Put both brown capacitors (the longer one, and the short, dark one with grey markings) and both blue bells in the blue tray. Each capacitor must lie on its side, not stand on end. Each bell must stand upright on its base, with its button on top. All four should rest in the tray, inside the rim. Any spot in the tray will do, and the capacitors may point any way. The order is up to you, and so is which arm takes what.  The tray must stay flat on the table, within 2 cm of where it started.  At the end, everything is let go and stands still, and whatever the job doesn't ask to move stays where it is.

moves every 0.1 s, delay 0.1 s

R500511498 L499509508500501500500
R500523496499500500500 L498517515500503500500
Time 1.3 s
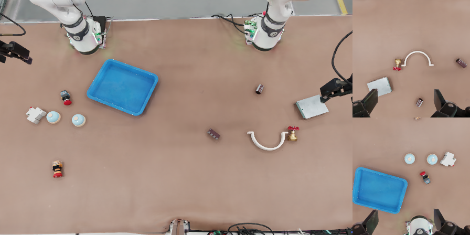C570 R369653355502599516400501507083e366597463 L621655317501600494400501502083e627601439

R500536494 L497527524500504500500
R501546493497500500500 L496533533500506500500
R501550493 L496534540500507500500
R501550494497500501500 L496534544500508500500
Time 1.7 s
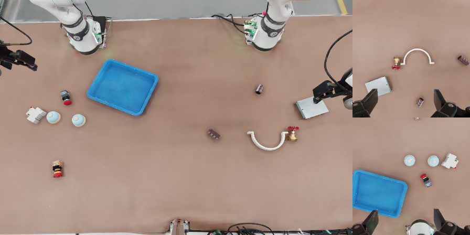C570 R369663353502599515400501507083e366597463 L620663320501600496400501505083e627600442

R502549494497499501500 L495534545500508500500
R502548494497499501500 L495534544499507500500
R503548494497499501500 L494535543499507501500
R503548494497499501500 L494535542499508501500
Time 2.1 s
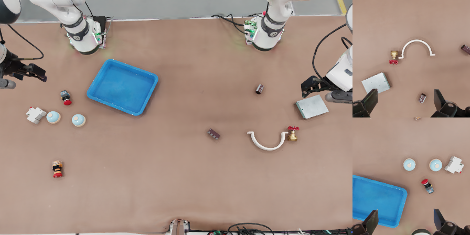C570 R369678351502599513400501508083e366597462 L619674330502600497401502511083e627598451

R503548494497499501500 L494536542499508501500
R503548494496499501500 L494535541499508501500
R502547493496499501500 L493535540499507502500
R502547494497499501500 L493534539499507502500
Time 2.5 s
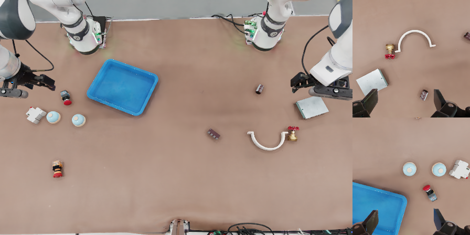C570 R369692349502599510400501508083e366597460 L618686340502600498401503517083e627597458

R502547494497499501500 L493534539499507502478
R503548493497499501500 L492534538499508502478
R503548493497498502500 L492534538499508502479
R503548493497498502500 L491534537499507503494
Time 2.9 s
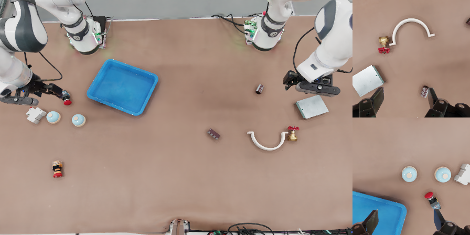C570 R369706348502600508400502508083e366597455 L617698349503600499403503523064e627597464

R503548493497498502500 L492534537499507503500
R502548493497499502500 L492534536499507503500
R501548494497499502500 L492535535499507502500
R501548494497499502500 L492535535499507502500
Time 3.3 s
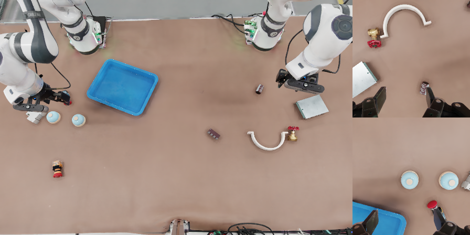C570 R369719346502600506400501507083e366598449 L616708356502600500404502528062e627597467

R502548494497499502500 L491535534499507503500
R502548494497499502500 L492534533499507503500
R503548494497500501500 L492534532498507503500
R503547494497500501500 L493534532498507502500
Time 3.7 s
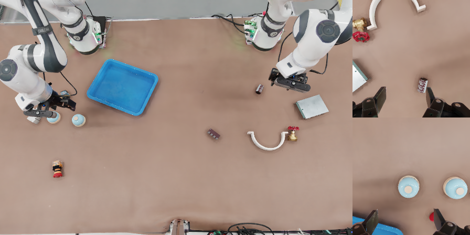C570 R369735344501600503400501507083e366600439 L614722366502600500406502534062e627597468

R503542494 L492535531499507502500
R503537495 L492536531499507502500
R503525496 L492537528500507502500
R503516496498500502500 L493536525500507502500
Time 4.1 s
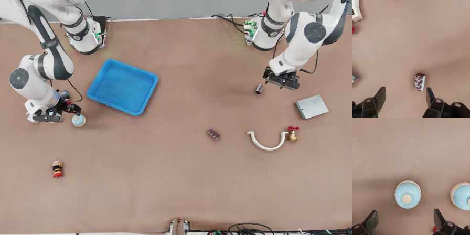C570 R369748344501600502400501506083e366603430 L613734374502600500408502539062e627597468

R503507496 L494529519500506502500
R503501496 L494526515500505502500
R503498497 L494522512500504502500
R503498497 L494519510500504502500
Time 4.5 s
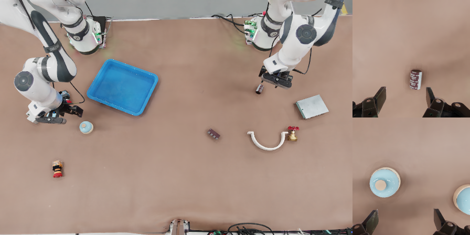C570 R369752343501600502400501506083e366605427 L613742379502600500410502543062e627597465

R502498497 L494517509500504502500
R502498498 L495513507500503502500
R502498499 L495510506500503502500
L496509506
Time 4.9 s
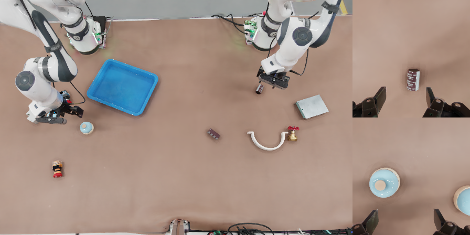C570 R370752342500600501400500506083e366605427 L612747382501600500411501546062e626597461

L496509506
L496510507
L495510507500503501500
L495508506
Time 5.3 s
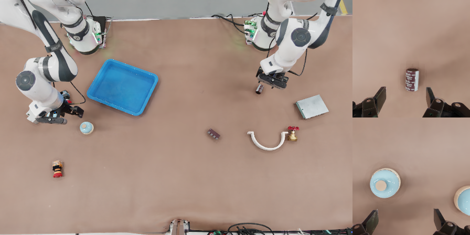C570 R370752342500600500400500506083e366605427 L612750383501600500411501547062e626597458

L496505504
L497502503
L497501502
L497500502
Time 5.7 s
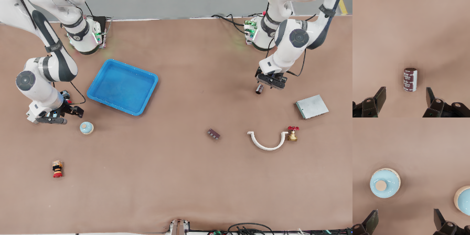C570 R370752342500600500400500506083e366605427 L611751384501600500412501547062e626597457

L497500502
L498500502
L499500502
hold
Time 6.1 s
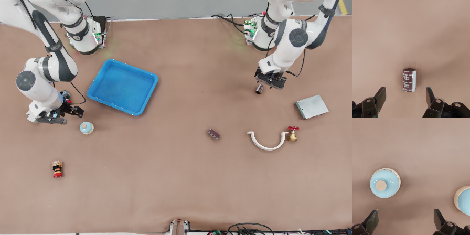C570 R370752342500600500400500506083e366605427 L611751384501600500413501549062e626597457

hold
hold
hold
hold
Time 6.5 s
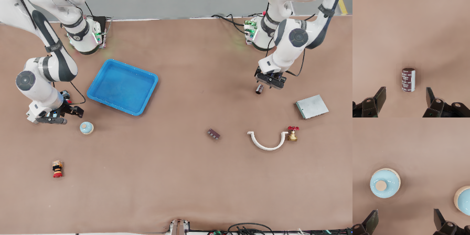C570 R370752342500600500400500506083e366605427 L611752384500600500413500549062e626597457

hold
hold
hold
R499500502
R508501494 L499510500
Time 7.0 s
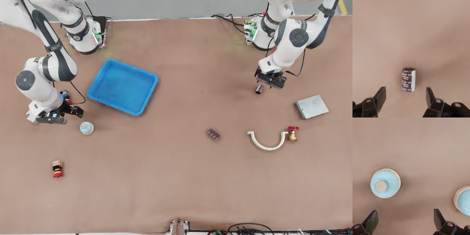C570 R370751342500600500400500506083e366605427 L611752384500600500413500549062e626597457

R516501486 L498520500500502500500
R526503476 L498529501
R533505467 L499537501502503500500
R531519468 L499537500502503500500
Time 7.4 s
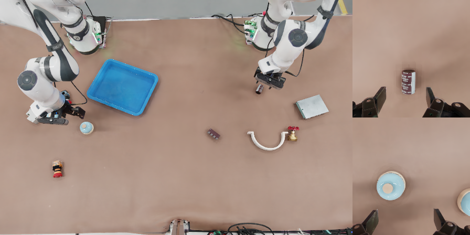C570 R374750340500600499400500506083e367605427 L611754384500600498413500549062e625598454

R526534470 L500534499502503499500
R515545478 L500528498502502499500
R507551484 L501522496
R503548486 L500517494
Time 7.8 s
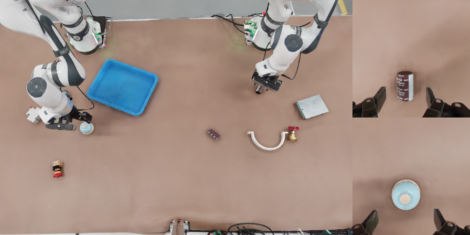C570 R381753335500600499400500506083e369608421 L611762386499600499414500551062e624600443

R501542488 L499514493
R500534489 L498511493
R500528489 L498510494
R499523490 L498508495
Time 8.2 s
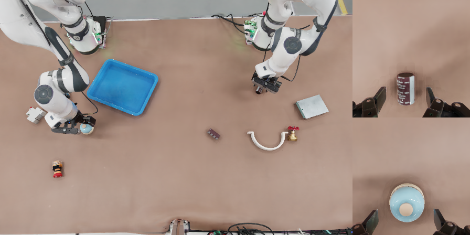C570 R382762334500600501400500506083e369612414 L611765386499600499414500552062e624601440

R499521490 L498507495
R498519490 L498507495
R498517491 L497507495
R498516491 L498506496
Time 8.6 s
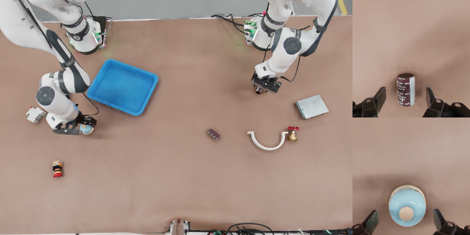C570 R382764334500600501400500506083e369614413 L611765385499600499414500551062e624601439

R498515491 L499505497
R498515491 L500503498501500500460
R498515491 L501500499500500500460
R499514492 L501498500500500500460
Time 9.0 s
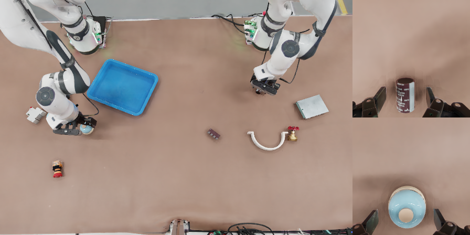C570 R382765333500600500400500506083e369614412 L610767384500600501414500551054e624602436

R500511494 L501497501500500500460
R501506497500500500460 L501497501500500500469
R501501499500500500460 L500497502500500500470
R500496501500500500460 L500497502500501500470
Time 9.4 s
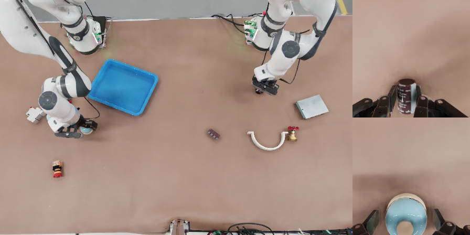C570 R381769331500600501400500506075e370617409 L610767384500600501414500551029e624603435

R499494502500500500460 L499497502500501500471
R499494502500500500460 L500486502
R499495503500500500460 L501475502
R499495503500500500460 L502461501
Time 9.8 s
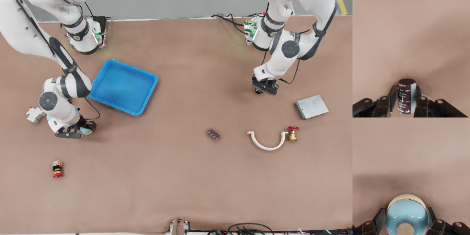C570 R382769331500600500400500506065e370617408 L610766384500600501414499551029e624602437

R499495503 L502450501
R499495503 L501458502
R499486503 L500468504
R499478504 L499481507
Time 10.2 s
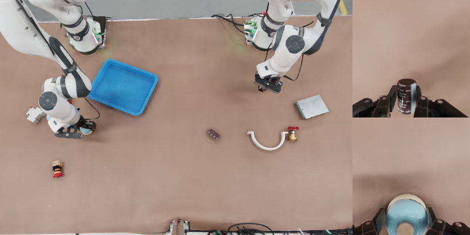C570 R382769331500600500400500506065e370617409 L611756382501600501414501551029e625599448

R499473505 L498492509
R499472507 L497498509
R500475508 L496499508
R501480509 L496499507
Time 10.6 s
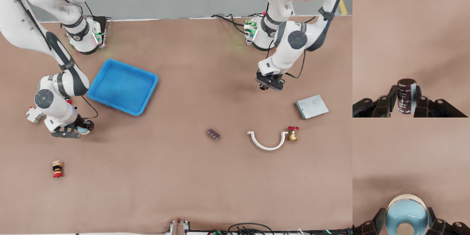C570 R381763329499600499400499506065e370615412 L611753383502600500414502551029e625598454

R501486509 L496498505
R502489509 L497498504
R502493509 L497497502
R502493508 L498497501
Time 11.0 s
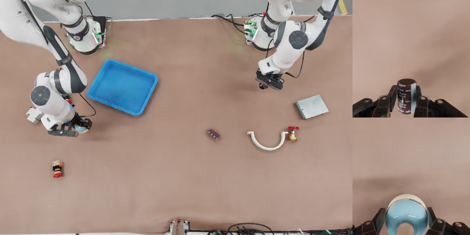C570 R381757330499600499400499506065e369612416 L611753384500600501414500552029e625598455

R503492508 L499498500
R503491507
R503493507
R503495507
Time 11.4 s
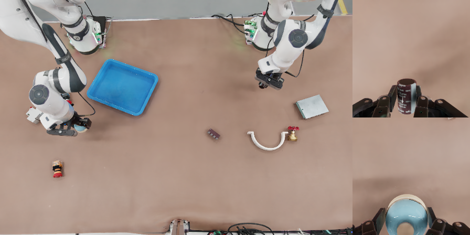C570 R381755330498600499400498506065e369611417 L610752384500600500414500552029e625597456

R503498508
R503500508
R503500507
R503500504
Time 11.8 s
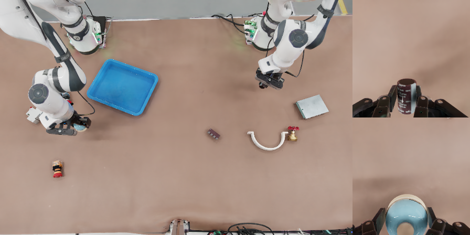C570 R381754330498600500400498506065e369610418 L610752384500600500414500551029e625597456

R502499502
hold
hold
hold
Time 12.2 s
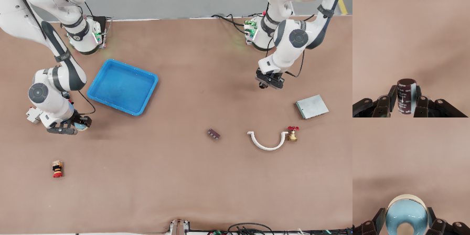C570 R381754332500600500400500507065e369610418 L610752384500600500414500551029e625597456

hold
hold
hold
hold
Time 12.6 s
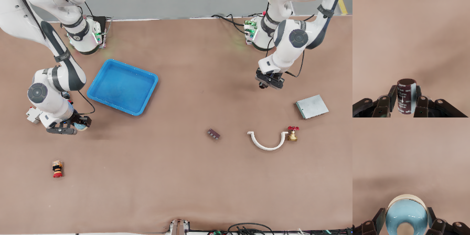C570 R381754332500600500400500506065e369609419 L610752384500600500414500551029e625597456

R503490504
R505480508500499500490
R510474519500498500490 L494492500
R514471529500497500490 L488483501
R518476539499496500490 L475478501500499500490
R520481545499496500490 L463473500
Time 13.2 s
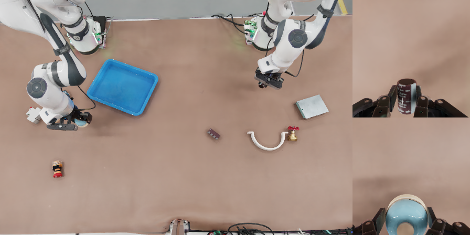C570 R384749335500600501400500505065e369607423 L610752385500600501415499552029e625597456

R520487548499496500490 L454474500498497500490
R521490547499497500490 L449478502498496500490
R522493544498497500490 L449484502498496499490
R522494542498497500490 L449488502499495499490
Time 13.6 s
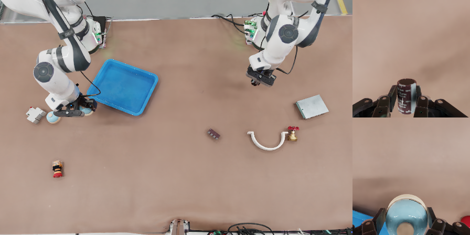C570 R389745348500600502400500500065e370602434 L599747385500600501415499552029e624597462

R523496541497498500490 L450491501500495500490
R524497541497498500490 L449494501500495500490
R524499540496499500490 L448497500500496500490
R525500540496499500490 L446500501501496500490
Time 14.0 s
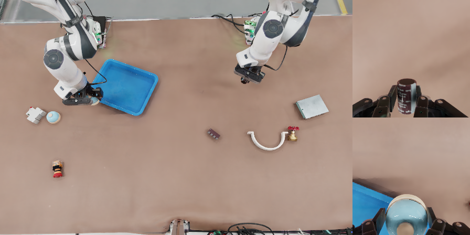C570 R396745364500600504400500494065e371599444 L583744387500600499414501550029e622597463

R525504539496499500490 L445502501502496500490
R525507538496499499490 L445502500502496500490
R523513534496499499490 L445503499501496500490
R522519531496499499490 L445503499501496500490
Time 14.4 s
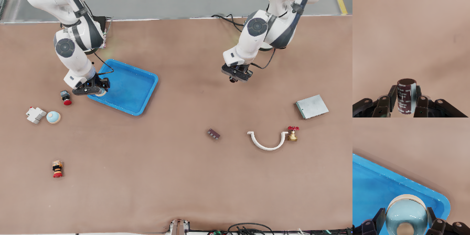C570 R402748377499600503400500491065e373598450 L569743389499600499413500549029e619598459

R519527523497500499490 L446503498501497499490
R517534516497500499490 L446502498501497498490
R515538507 L446502497500497498490
R514541500 L446502497500497499490
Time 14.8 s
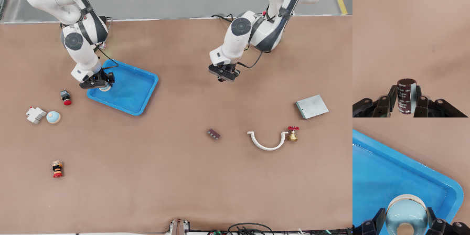C570 R404754386499600501401499489065e374598450 L554743390499600500412499547029e615599453

R513538496 L445503498
R511534493 L446503498
R510526490 L445503498500497499490
R511520489 L445503498500497499490
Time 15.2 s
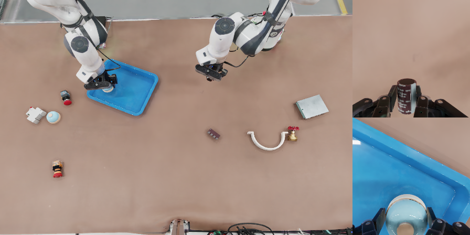C570 R404762388499600501401499488065e375600440 L542743391499600500411499546029e612601447

R513513489 L444502498500497499490
R513509489 L444502498500497499490
R513507490 L443502498500497499490
R512507490 L443503497499497499490
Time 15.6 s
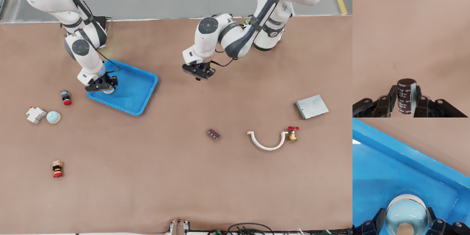C570 R404766388499600501401499489065e376602435 L526743392499600501410499544029e606604440

R511507490499501499519 L443503497499497499490
R511507490499501499519 L443503496499497499490
R510508492499501499519 L444503496499497499490
R507507495500500499513 L444503494499497499490
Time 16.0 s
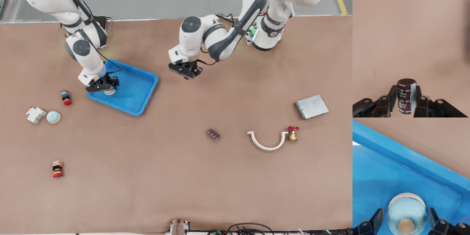C570 R406766386500600500401500489076e376603434 L511743394499600501410499544029e599609434

R504497498 L444503494499496499490
R501485500 L444503493498496499490
R500467500 L443504493498496499490
R497453502 L443504493498496499490
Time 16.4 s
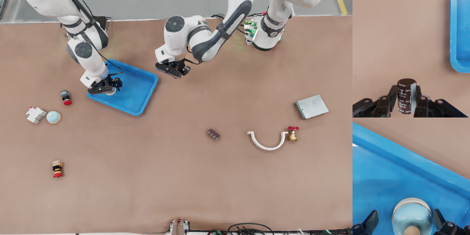C570 R409767385501600501401501490083e377603433 L497743395499600502410499543029e592614430

R486443499499497502500 L442504493498496499490
R477438497498495502500 L442503492498496499490
R464444493498493502500 L442504492498496500490
R456454492498492502500 L442504492498496500490
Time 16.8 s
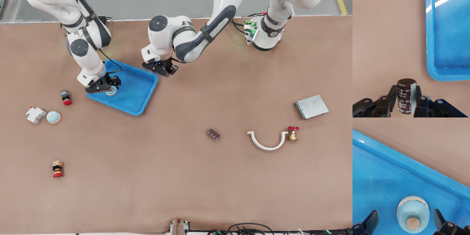C570 R409757382501600502401501488083e375600443 L482743396500600502409499542029e583622428

R449466490499491501500 L443505491497495500490
R446476491499491500500 L443506491497495500490
R447483491500490500500 L442509491497495500490
R449486491500490500500 L442511491498495500490
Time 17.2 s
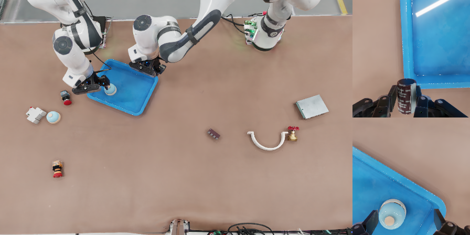C570 R397748375500600500402500480083e372598451 L468743398500600502409499541029e574631427

R451487490500490500500 L444517490498495500490
R452487488500490500500 L445522488497495500490
R452487486501489501500 L451531487497494500490
R452489485501489501500 L457538486497494500490
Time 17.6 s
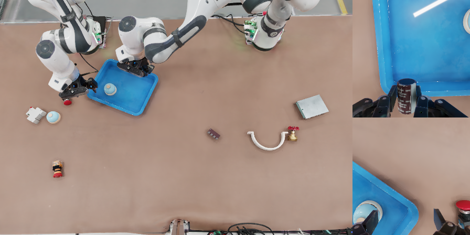C570 R383747370501600499404500472083e369598450 L454747399500600503409499540029e565643428

R453491483501489501500 L469541485497494500490
R454494483501489500500 L479542484497494500490
R455497482502489500500 L487536482497495500490
R455499482502489500500 L493528482497495500490
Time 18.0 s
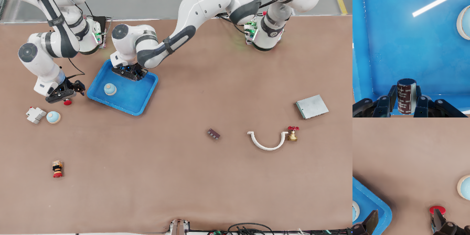C570 R369745364500600498407499464083e366598449 L446758400501600503408500540029e557658430

R455500481503489500500 L495519482497495501490
R455501481503489500500 L496513483497496501490
R456503481503488500500 L496507484497496501490
R456504481502488500500 L495504485496496501490
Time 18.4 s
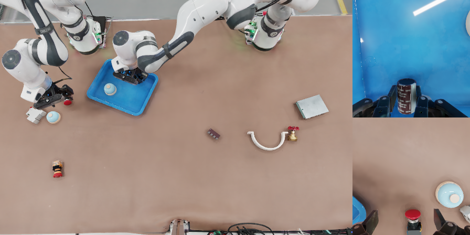C570 R358745358500600498410499457083e364599444 L446764400501600503408500539029e556664430

R459507483502489500500 L495503485496496501490
R464508485502490499500 L495503485496496501490
R471507487502491499500 L496503485497496501490
R483504492502494498500 L496504485497496501490
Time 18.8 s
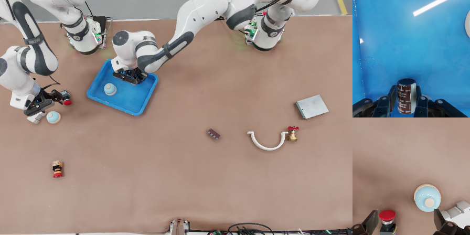C570 R344748351499600499414498449083e361601435 L446765399501600503408500539029e556665430

R488503494501495498500 L497504488498496501533
R491502496501495498500 L498504492499497501532
R491501497501495498500 L499502496500498501532
R490501497500495498500 L499500499500499500525
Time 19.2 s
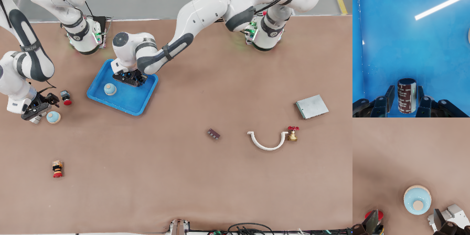C570 R339751348498600500416498445083e360603431 L445766396501600500407501536042e555667430

R491501497500496497500 L500499501501500500513
R491501497500496497500 L500499502
R495499498500497497500 L501500503
R496499498500497497500 L502500502
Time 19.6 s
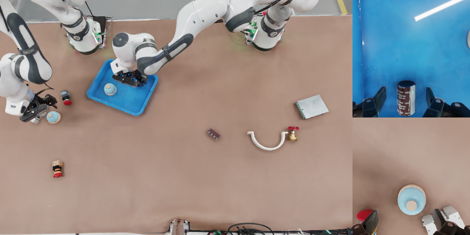C570 R336752347498600501418498443083e359604428 L444766395500600500406500535061e555668430

R497500498500497497500 L502500501
R498499499500498497500 L502500500
R499498500499498497500
R500497500499499497500
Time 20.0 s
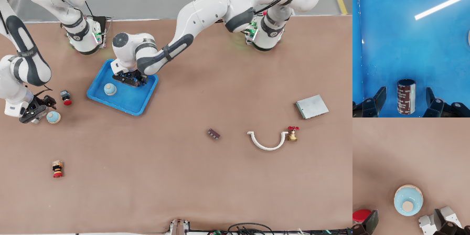C570 R335753347497600501419498442083e358605427 L445766396500600501406500535061e555668429

R501496501499499497500
R501495501499499497500
R501495501499499497500
R501495501499498497500
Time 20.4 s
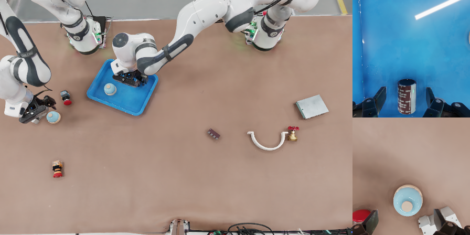C570 R335754346498600501419499442083e358605426 L445766396501600501406500535061e555668429

R502495501
R503496501
R505496501
R505496501
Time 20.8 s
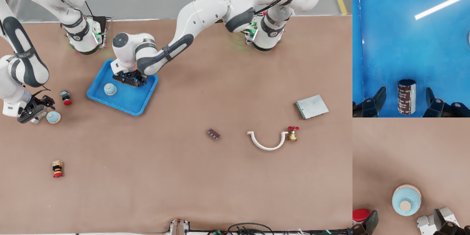C570 R334753346500600500419500441083e358605426 L445766396501600501406500535061e555668429

R503496502
R501496502
R500496503
R500497503
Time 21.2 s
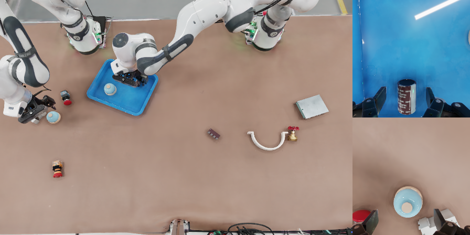C570 R335753346500600500420500440083e358605427 L445766396501600501407500536061e555668429

R501498503
R501499503
R501501503
R501501502
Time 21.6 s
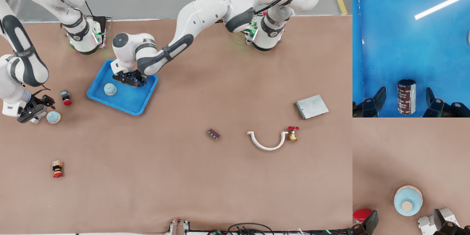C570 R335752346500600500420500440083e358605427 L445766396501600501407500536061e555668429

R501501502
R500501502
hold
hold
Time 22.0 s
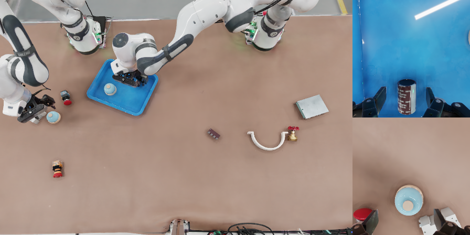C570 R335752347501600500420501441083e358605427 L445766396501600501407500536061e555668429

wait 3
R499511498 L500489500
R498522497 L500477500
R497531497 L502463499
R497539496 L505453499499499500500
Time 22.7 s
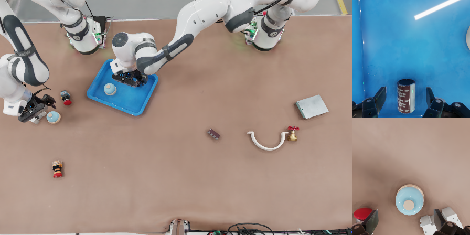C570 R335753347501600500420501440083e358605427 L444764395500600501406500535061e555667429

R497541495 L516452493499495499500
R497540493 L527456487499491498500
R497534493 L540468482500487497500
R497529491 L549478479500484497500
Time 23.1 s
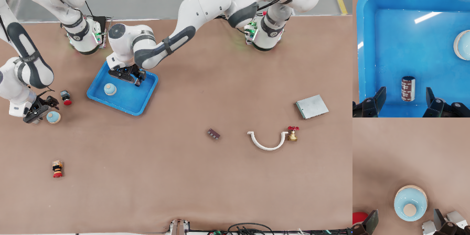C570 R335760348501600500420500440083e357607423 L444752393499600499406500534061e557661429

R497524490 L554486478500483497500
R497521489 L554491478500483498500
R497518489 L554494479500483498500
R497516489 L554495480500482499500
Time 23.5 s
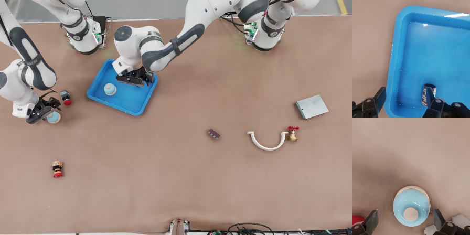C570 R335764349500600500420500440083e356609420 L456746383502600497402503520061e563649425

R497514489 L553496480500482499500
R497514489 L553497480500482500500
R497513490 L553497480500482500500
R498512494 L553497480500482500500
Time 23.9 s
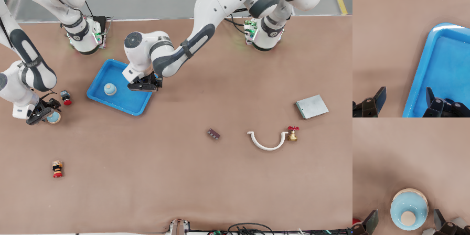C570 R335765348500600500420500440083e356610418 L466746375505600496400505508061e569642422

R499509497 L553497480500481500500
R500504500 L553496481500481501500
R500499501500500500460 L552496481499481501500
R500495502500500500460 L552496481499481501500
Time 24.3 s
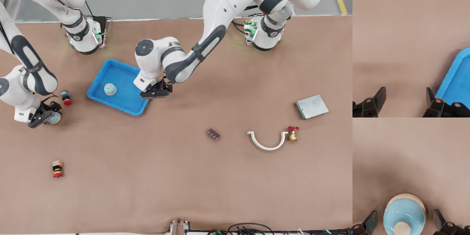C570 R334769346500600500420501440083e355613414 L480746365507600494400506493061e575636420

R501494502500500500460 L553496481499481501500
R501494502500500500460 L552496481499481501500
R501494503500500500460 L552496481499481502500
R501494503500500500460 L551497481499481502500
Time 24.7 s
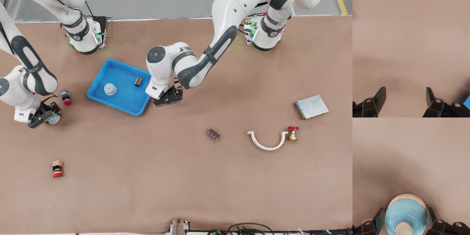C570 R334769346500600500420500440065e355613414 L492746357509599493403507479061e579632419

R501494503500500500460 L551497482499481502500
R501494503 L551497482499481502500
R501485503 L550496482499481502500
R501477505 L550496482499481502500
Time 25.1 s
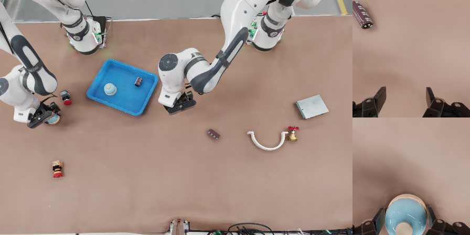C570 R334768345500600500420500440065e355613415 L504746348511599492407507465061e584629418

R501465506 L550496482499481502500
R501456506 L549496482499481503500
R500461507 L549497482498481503500
R498471508 L549497482498481503500
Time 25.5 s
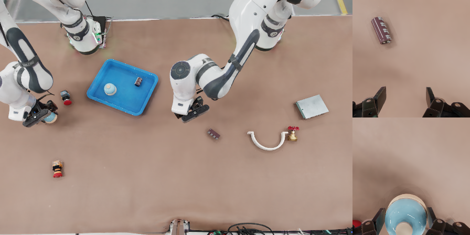C570 R335761344501600500420501440065e356609419 L514746340512599491412507454061e587627417

R497485509 L549499482498481503500
R496496509502501502490 L548500482498481503500
R496503508502501503490 L547503483498481503500
R496504507502501503490 L545505485498482504500
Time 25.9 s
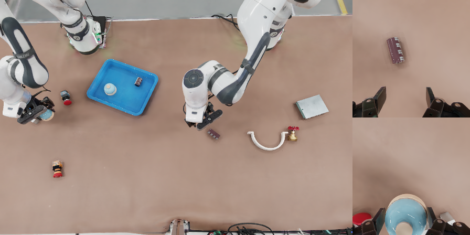C570 R336753345502600499420501440065e357606426 L528747330514598489420505441061e591626415

R496504505502501503490 L535504492499485504500
R496503504502501503490 L530506495499486504500
R497502503 L526506497499487504500
R498502501 L523506498499488504500
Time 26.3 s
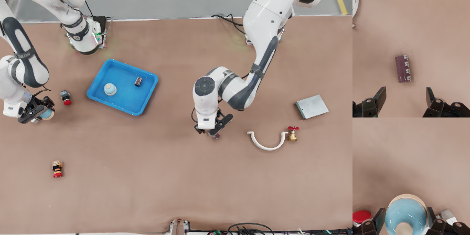C570 R335754346501600500420501441065e357606426 L537748325515598489426504433061e593626414

L521507498499489503500
L519506500499490503500
L516506500499490503500
L514507501499491504500
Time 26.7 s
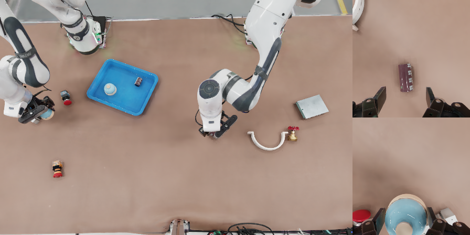C570 R335754346500600500419500441065e358606426 L541750322516598488430503429061e593626413

L514508500500491504500
L515509500500491504500
L515509500500491503500
L513507501500492503500
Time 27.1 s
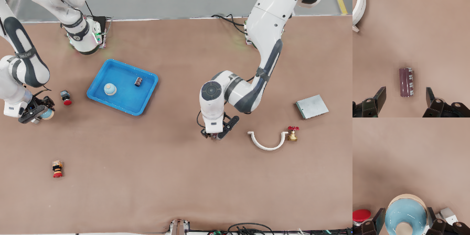C570 R335754346500600501419500441065e358606426 L543751321516598488432502427061e594626413

L510505502500493503500
L508503503500493504500
L507502503500494504500
L507502503500494504500
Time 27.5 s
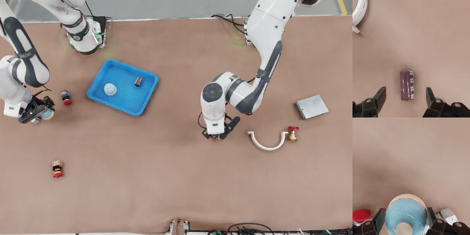C570 R335754346500600501419500441065e358606426 L544752321516598488433503426061e594627412

L507502504500494504500
L508502504500495503500
L507500505500496502500
L504498505
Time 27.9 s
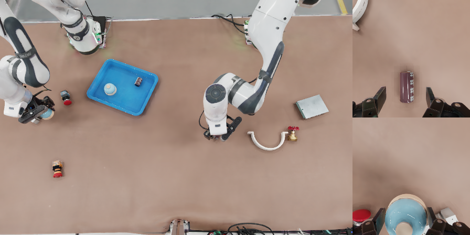C570 R335754346500600501419500441065e358606426 L545753320514598489436501423061e594626412

L501495505
L500494503
L499496502
L499498502
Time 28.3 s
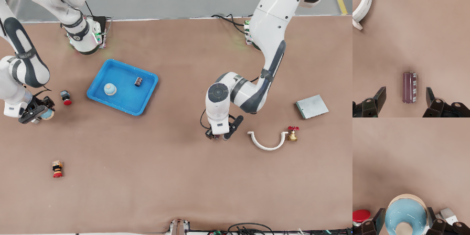C570 R334754346500600501419500441065e358606426 L546753321513599489438500422061e595625413

L499501501
L498502501
L498502500
L498502500
L498502500
L499502499
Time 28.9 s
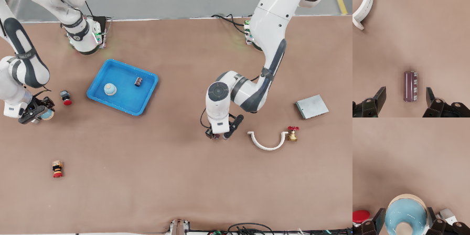C570 R334754346500600501419500441065e358606426 L546752322513599489437500422061e595625413

L499502499
L500502499
L500502499
R505490503500502499490 L499512497500501499500
R509480505500504499490 L498522496
R520473511499506500490 L498528496500502499500
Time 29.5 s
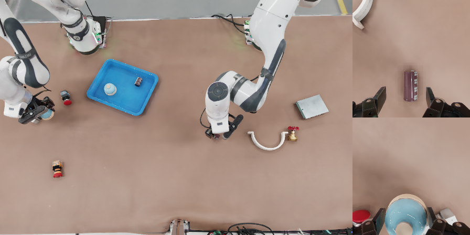C570 R334754346500600501419501441065e358606426 L546753322514599490437500422061e595625413

R531467517499508500490 L497531494
R542468524498509500490 L496527492
R549472531498509500490 L497522490
R551478536498509500490 L497516489
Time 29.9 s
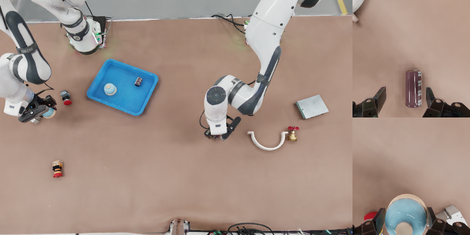C570 R341749347500600502415500448065e360603431 L546762324514599491437502423061e593629411

R550482538499508500490 L497512488
R548486538499509499490 L498508488
R547488537498509500490 L498506488497501500500
R546489536498509500490 L498504489497501500500
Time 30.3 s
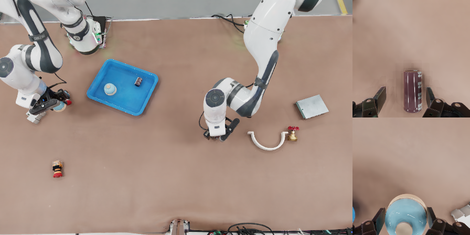C570 R354746355500600502411501455065e363600439 L546766324513599491436502423061e592631409

R546490536497509500490 L499502489
R545490535497509500490 L500501490
R544490535496509500490 L500500490
R543491534496509500490 L500500490
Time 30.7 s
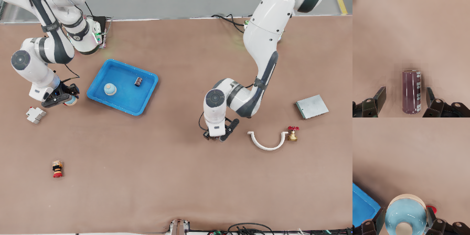C570 R367746363500600504407501463065e366598446 L546766324513599491436501423061e592632409

R543491534496509500490 L500500490
R543491534496510499490 L500500491
R544491534496510499490 L500500493
R544491535496510499490 L500500495499501499460
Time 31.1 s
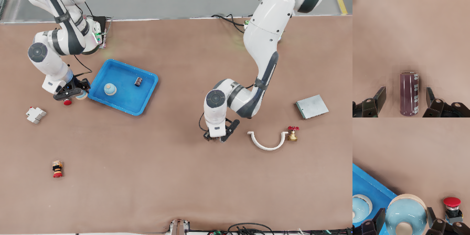C570 R379746371498600504404500471065e368597452 L546766322513599490436500423061e592632409

R543491535495510499490 L500500497499501499460
R542491535495510498490 L500499499499501499460
R541491535495511498490 L501499500500500499460
R539492535496511498490 L501499501500500499469
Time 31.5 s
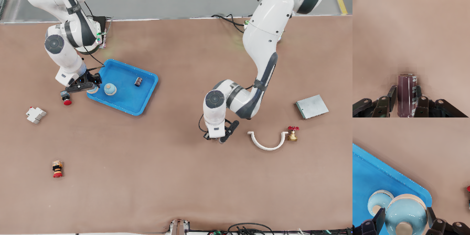C570 R392746380498600504402499479065e371597457 L545766321513598489435500424030e591633408

R539493534496511499490 L501499501500499500470
R538496534496510499490 L501498501500499500470
R537498534496510499490 L501497501
R536502534496510499490 L501484501
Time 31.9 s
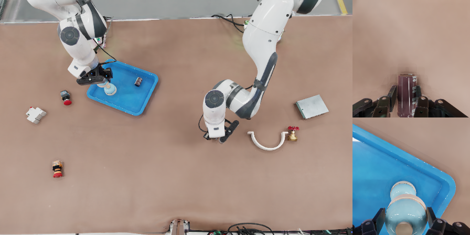C570 R405746388498600504401499488065e372597462 L545766321513598488436500423029e591632408

R534505532496511498490 L501471501
R532512530496511498490 L501458502
R529519528496510498490 L502449504
R523529523497510498490 L503458506
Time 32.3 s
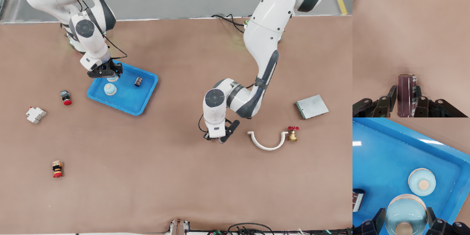C570 R415747396498600503400499496065e374597464 L545763320513598488436499423029e592631409

R518535519498509498490 L503472508
R512534513499507498490 L503486510
R506532507500505499490 L503496511503501500490
R502528504501503498490 L503499511503502500490
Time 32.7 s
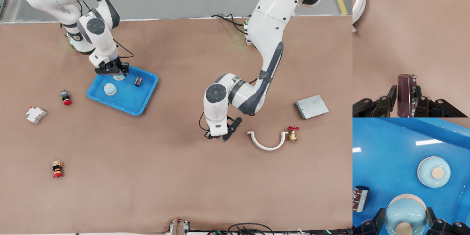C570 R421756402498600500400498504065e378598456 L545753318514598487437498423029e594627412

R502524502501502498490 L502498510
R504517501 L501497508
R506514500 L500496506
R505512499 L500495504
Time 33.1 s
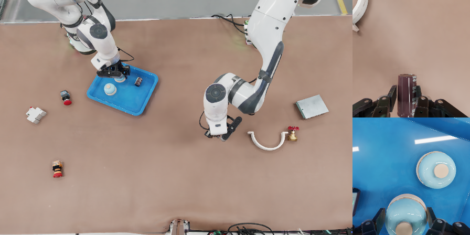C570 R420762403498600501400498505065e379600445 L546753320515598488436500423029e594626412

R504511499 L500497503
R504509501 L500499502
R506509502 L499501501
R507508503 L499502500
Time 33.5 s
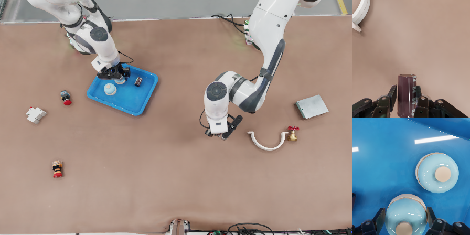C570 R420765402498600501400498505065e379601439 L546752321514598488435500424029e594625413

R507506503 L499502499
R507504503 L499501498
R507502503 L499501498
R506501503 L499501498
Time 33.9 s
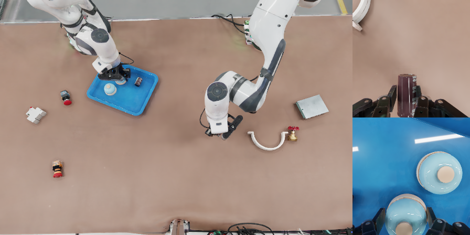C570 R420767402498600501400498506065e379603436 L546752322514598489435500424029e595625413

R506501503499501498519 L499501498
R505501503499501498519 L499501498
R504502503499501498519 L499501498
R502502503500500499513 L499501498
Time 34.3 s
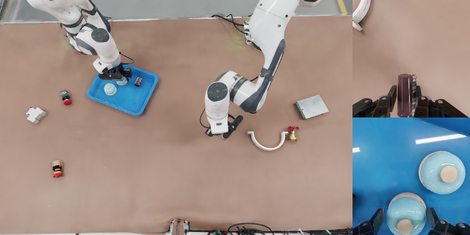C570 R421767402499600500400499506076e380603435 L546752322514598489435500424029e595625413

R500501503 L499501498
R499501502 L499501498
L499501498
L499501498
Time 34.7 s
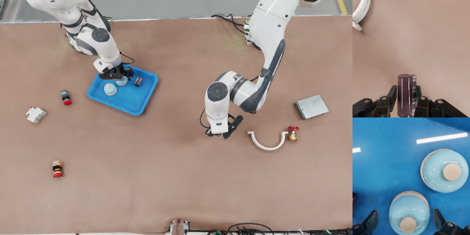C570 R422767403500600500400500506083e380603435 L546752322514598489435500424029e595625413

L499501498
L499501498
L499501498
L499501498
L499501498
L498501498
L498501498
L499501499
L499500499
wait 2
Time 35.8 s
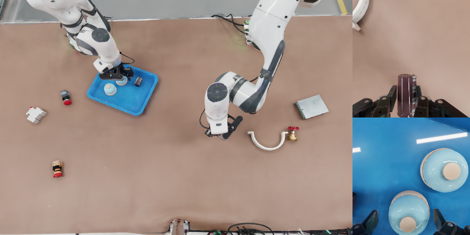C570 R422767403500600500400500506083e380603435 L546753321513598489435500424029e594625413

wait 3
R500487500 L495491504501505500490
R500476500 L489482507501510500490
R498462499 L478477513502515500490
R492449498497499502500 L471475519503517500490
R486441495496501504500e492483611 L466477524503519500490
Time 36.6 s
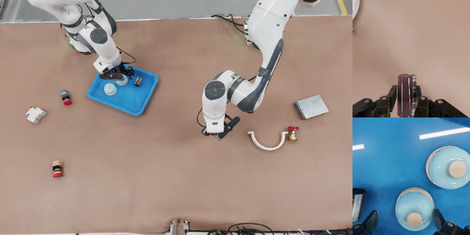C570 R424764403503600504400503507083e379602440 L540750322511599488428500431029e594625413

R484435494495503504500 L465481527503520499490
R481437491494505503500 L464486527503521499490
R477442488495506502500 L465489527503521498490
R470452485497506501500 L464492526502521498490
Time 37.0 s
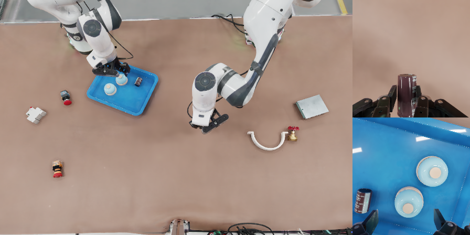C570 R420750400500600502401500511083e378598463 L528746328506599489415500447029e593624415

R467460483498507500500 L463494525502521498490
R465469481499507499500 L462496524501521498490
R463476480500507499500 L462498522501521498490
R460482480500507500500 L462500521500521497490
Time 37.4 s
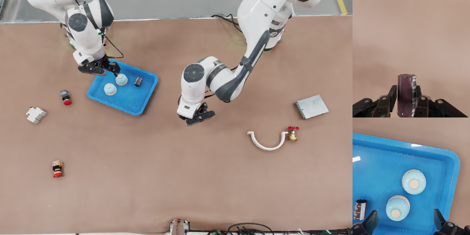C570 R410740394500600500402500518083e374598476 L515744336502599490406499467029e591624416

R458485480500507500500 L461501520500522497490
R457487481500506501500 L461501519499522497490
R456488482500506501500 L461501518498522497490
R455489484500506501500 L461501517498522497490
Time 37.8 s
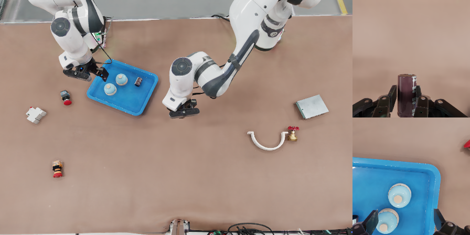C570 R398739387501600500404501527083e374598476 L502744344499600492401498488029e587627417

R455490485500506501500 L462501517497522497490
R455491486501506501500 L461501516497522497490
R455492487501506501500 L461501516497522497490
R455493489501506501500 L460501516496522497490
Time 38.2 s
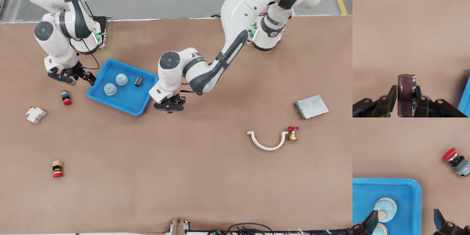C570 R384738382500600499406501534083e374598474 L489744350495600493401496510029e583630417

R455494490501506500500 L460501516496522498490
R458495491501505500500 L459501516496522498490
R461496492502505500500 L459501516496522498490
R473496494502503500500 L459501516495522497490
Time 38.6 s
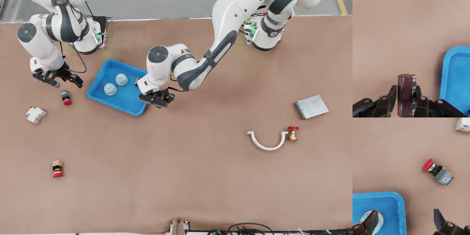C570 R370737379500600499409501541083e373598473 L477744357492599493405495532029e579635417

R484497495 L458501516495522498490
R494498495 L457502516494522498490
R499498495 L457502516494522498490
R500498495 L457504515494522498490
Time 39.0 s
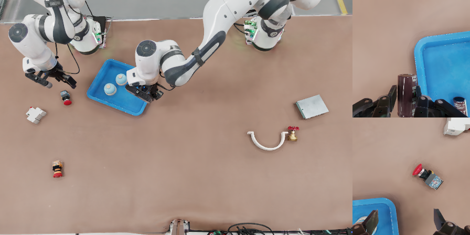C570 R364737379500600498410501544083e373598473 L464744364489599494415494552029e573641418

R500498495 L457505515494522498490
R500498495 L457509515494521499490
R501498495 L456511514494521499490
R502498496 L458518514494521499490
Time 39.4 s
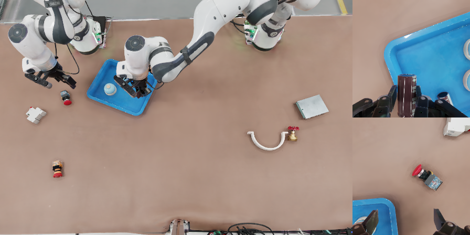C570 R364736378500600499410500543083e373598472 L451745370487599494429494570029e567649420

R502499498 L459523513493521499490
R503500499 L467531508493518499490
R502500501 L474538504494515499490
R502500501 L485537499494510499490
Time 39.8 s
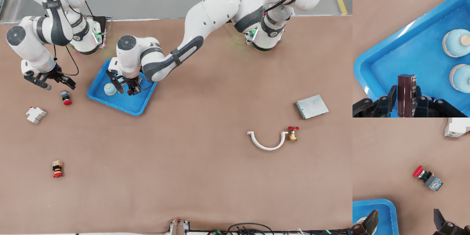C570 R364736377500600501410500543083e372597470 L441752376484599495444496583029e560661422

R501499501 L492534496495505499490e490538507
L496525494495502499490
L495516494495502500490
L494508496495501500490
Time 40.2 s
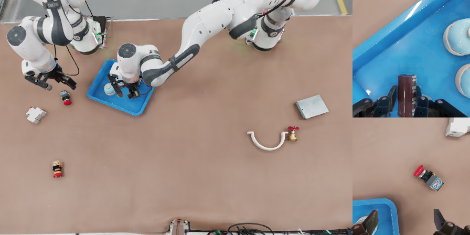C570 R364736377500600501410500543083e372597470 L439763376485599495449496586029e558672424

L494504497495501500490
L495501498495501499490
L495500498495501499490
L496500498495501499532
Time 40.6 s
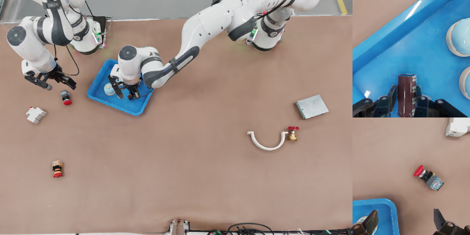C570 R364736377500600501410500543083e372597470 L439765376484599495449496586029e557674424

L497500499495501499532
L498500499495501499532
L498500499495501499526
L497500500496501499513
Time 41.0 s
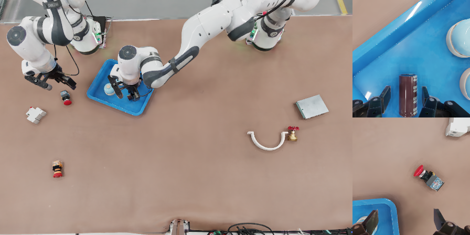C570 R364736377500600501410500543083e372597470 L438765375484599494450497586048e557675424

L498500500
L499489500
Re506501504 L500478499
Re506501504 L502464499
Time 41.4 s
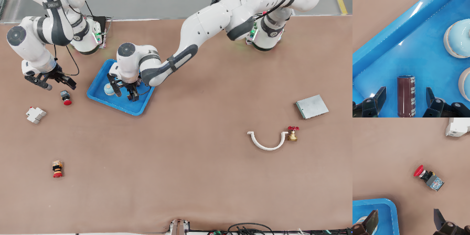C570 R364736377500600501410500543083e372597470 L437764375484598491451500587061e557674425

L504453499
L507447501
L511445502501499497500
R501499501 L514447504502499497500
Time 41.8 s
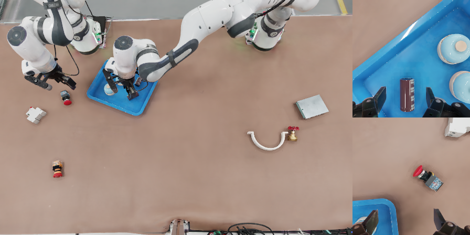C570 R364736377500600501410499543083e373597470 L435752374482598490451500587061e557670425

R501499501 L516450506502499497500
R501500502 L521455509503499497500
L525460511503499497500
L526469511503499497500
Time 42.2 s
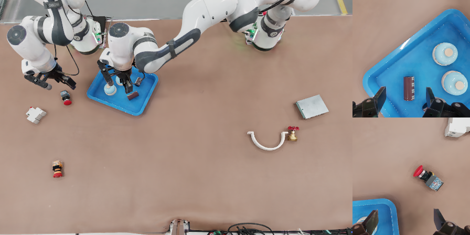C570 R364736377500600500410500543083e374598471 L435737374482598489451501587061e558662426

L531480514503499496500
L533489516503499496500
L534496517503500497500
L532498516503500498500
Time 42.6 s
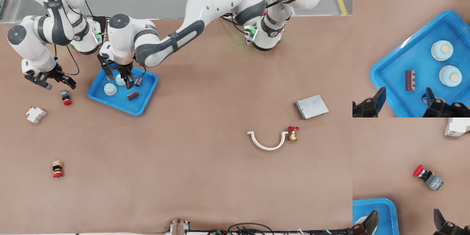C570 R364736378500600500410500543083e374598471 L438730376483598489450501587061e561653425

L530499514503499498500
L527498511503499498500
L525498511503499498500
L523499511503499499500
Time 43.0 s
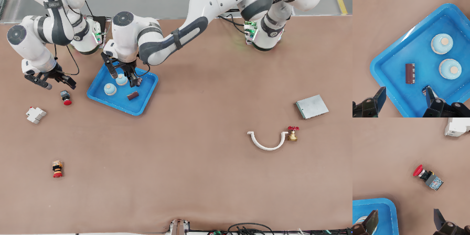C570 R364736378500600500410500543083e374598471 L442729378484598489451502587061e565646424

L523499511503499499500
L523499511503499499500
L522499510503499499500
L519499508503499500500
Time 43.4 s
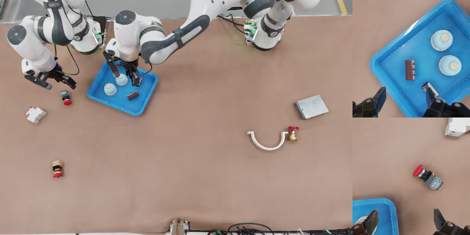C570 R364736378500600500410500543083e374598471 L444729380484598489451502587061e567643424

L517499507503498500500
L516499507503498500500
L515499507503498499500
L515499507503499499500
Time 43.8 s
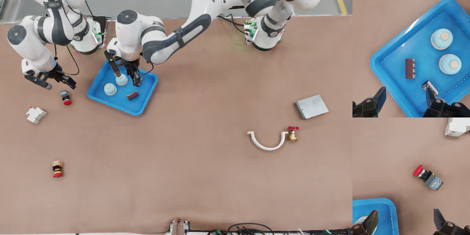C570 R364736378500600500410500543083e374598471 L445729380484598489451502587061e568641424

L515500507503499499500
L514504509503500498500
L511509510502500498500
L507512510502501498500
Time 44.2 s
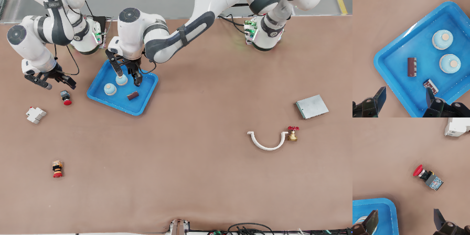C570 R364736378500600500410500543083e374598471 L448726379483598490449500586061e570638423

L502511508
L500507504
L498503500
L497500498
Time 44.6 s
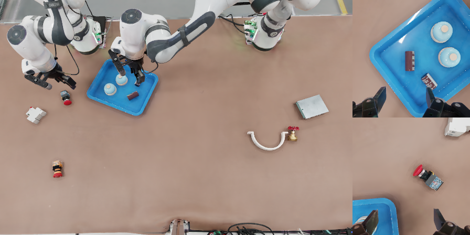C570 R364736378500600500410500543083e374598471 L450729382485598492450500587061e571637424

L496499497
L497499497
L497499497
L497499497
L497499498
L497500498
L498501499
L498502499
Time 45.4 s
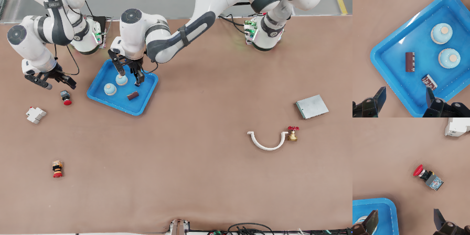C570 R364736378500600500410500543083e374598471 L449729382484598491450500587061e571637424

L499503500
L499502500
hold
hold
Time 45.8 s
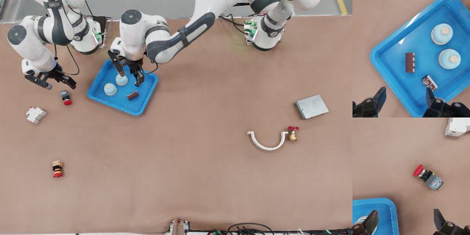C570 R364736378500600500410500543083e374598471 L449729381484598492450499586061e571638423

hold
hold
L500499502
hold
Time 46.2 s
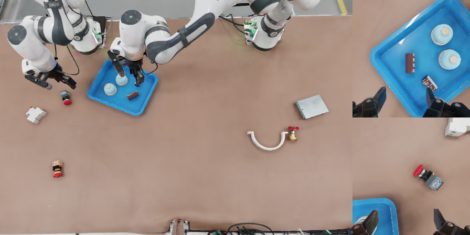C570 R364736378500600500410500543083e374598471 L449729381484598492450499586061e571638423

hold
hold
hold
hold
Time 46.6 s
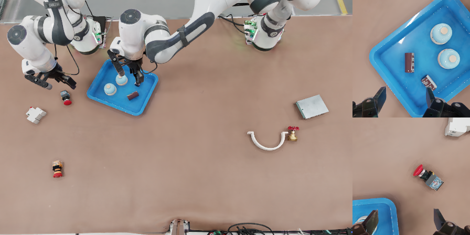C570 R364736378500600500410500543083e374598471 L449729382484598492450499587061e570638424

hold
hold
hold
hold
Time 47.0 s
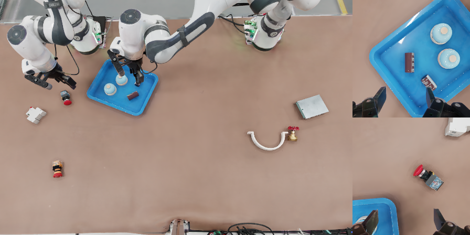C570 R364736378500600500410500543083e374598471 L449729382484598492450500587061e570638424

hold
hold
hold
hold
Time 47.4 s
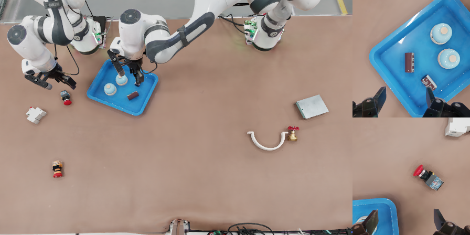C570 R364736378500600500410500543083e374598471 L449729382484598492450500587061e570638424

hold
hold
hold
hold
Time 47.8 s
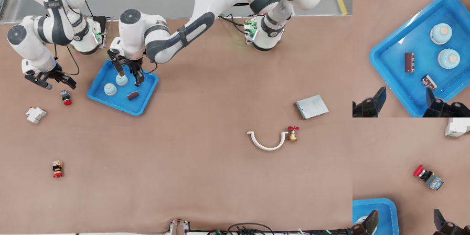C570 R364736378500600500410500543083e374598471 L449729382484598492450500587061e570638424

done
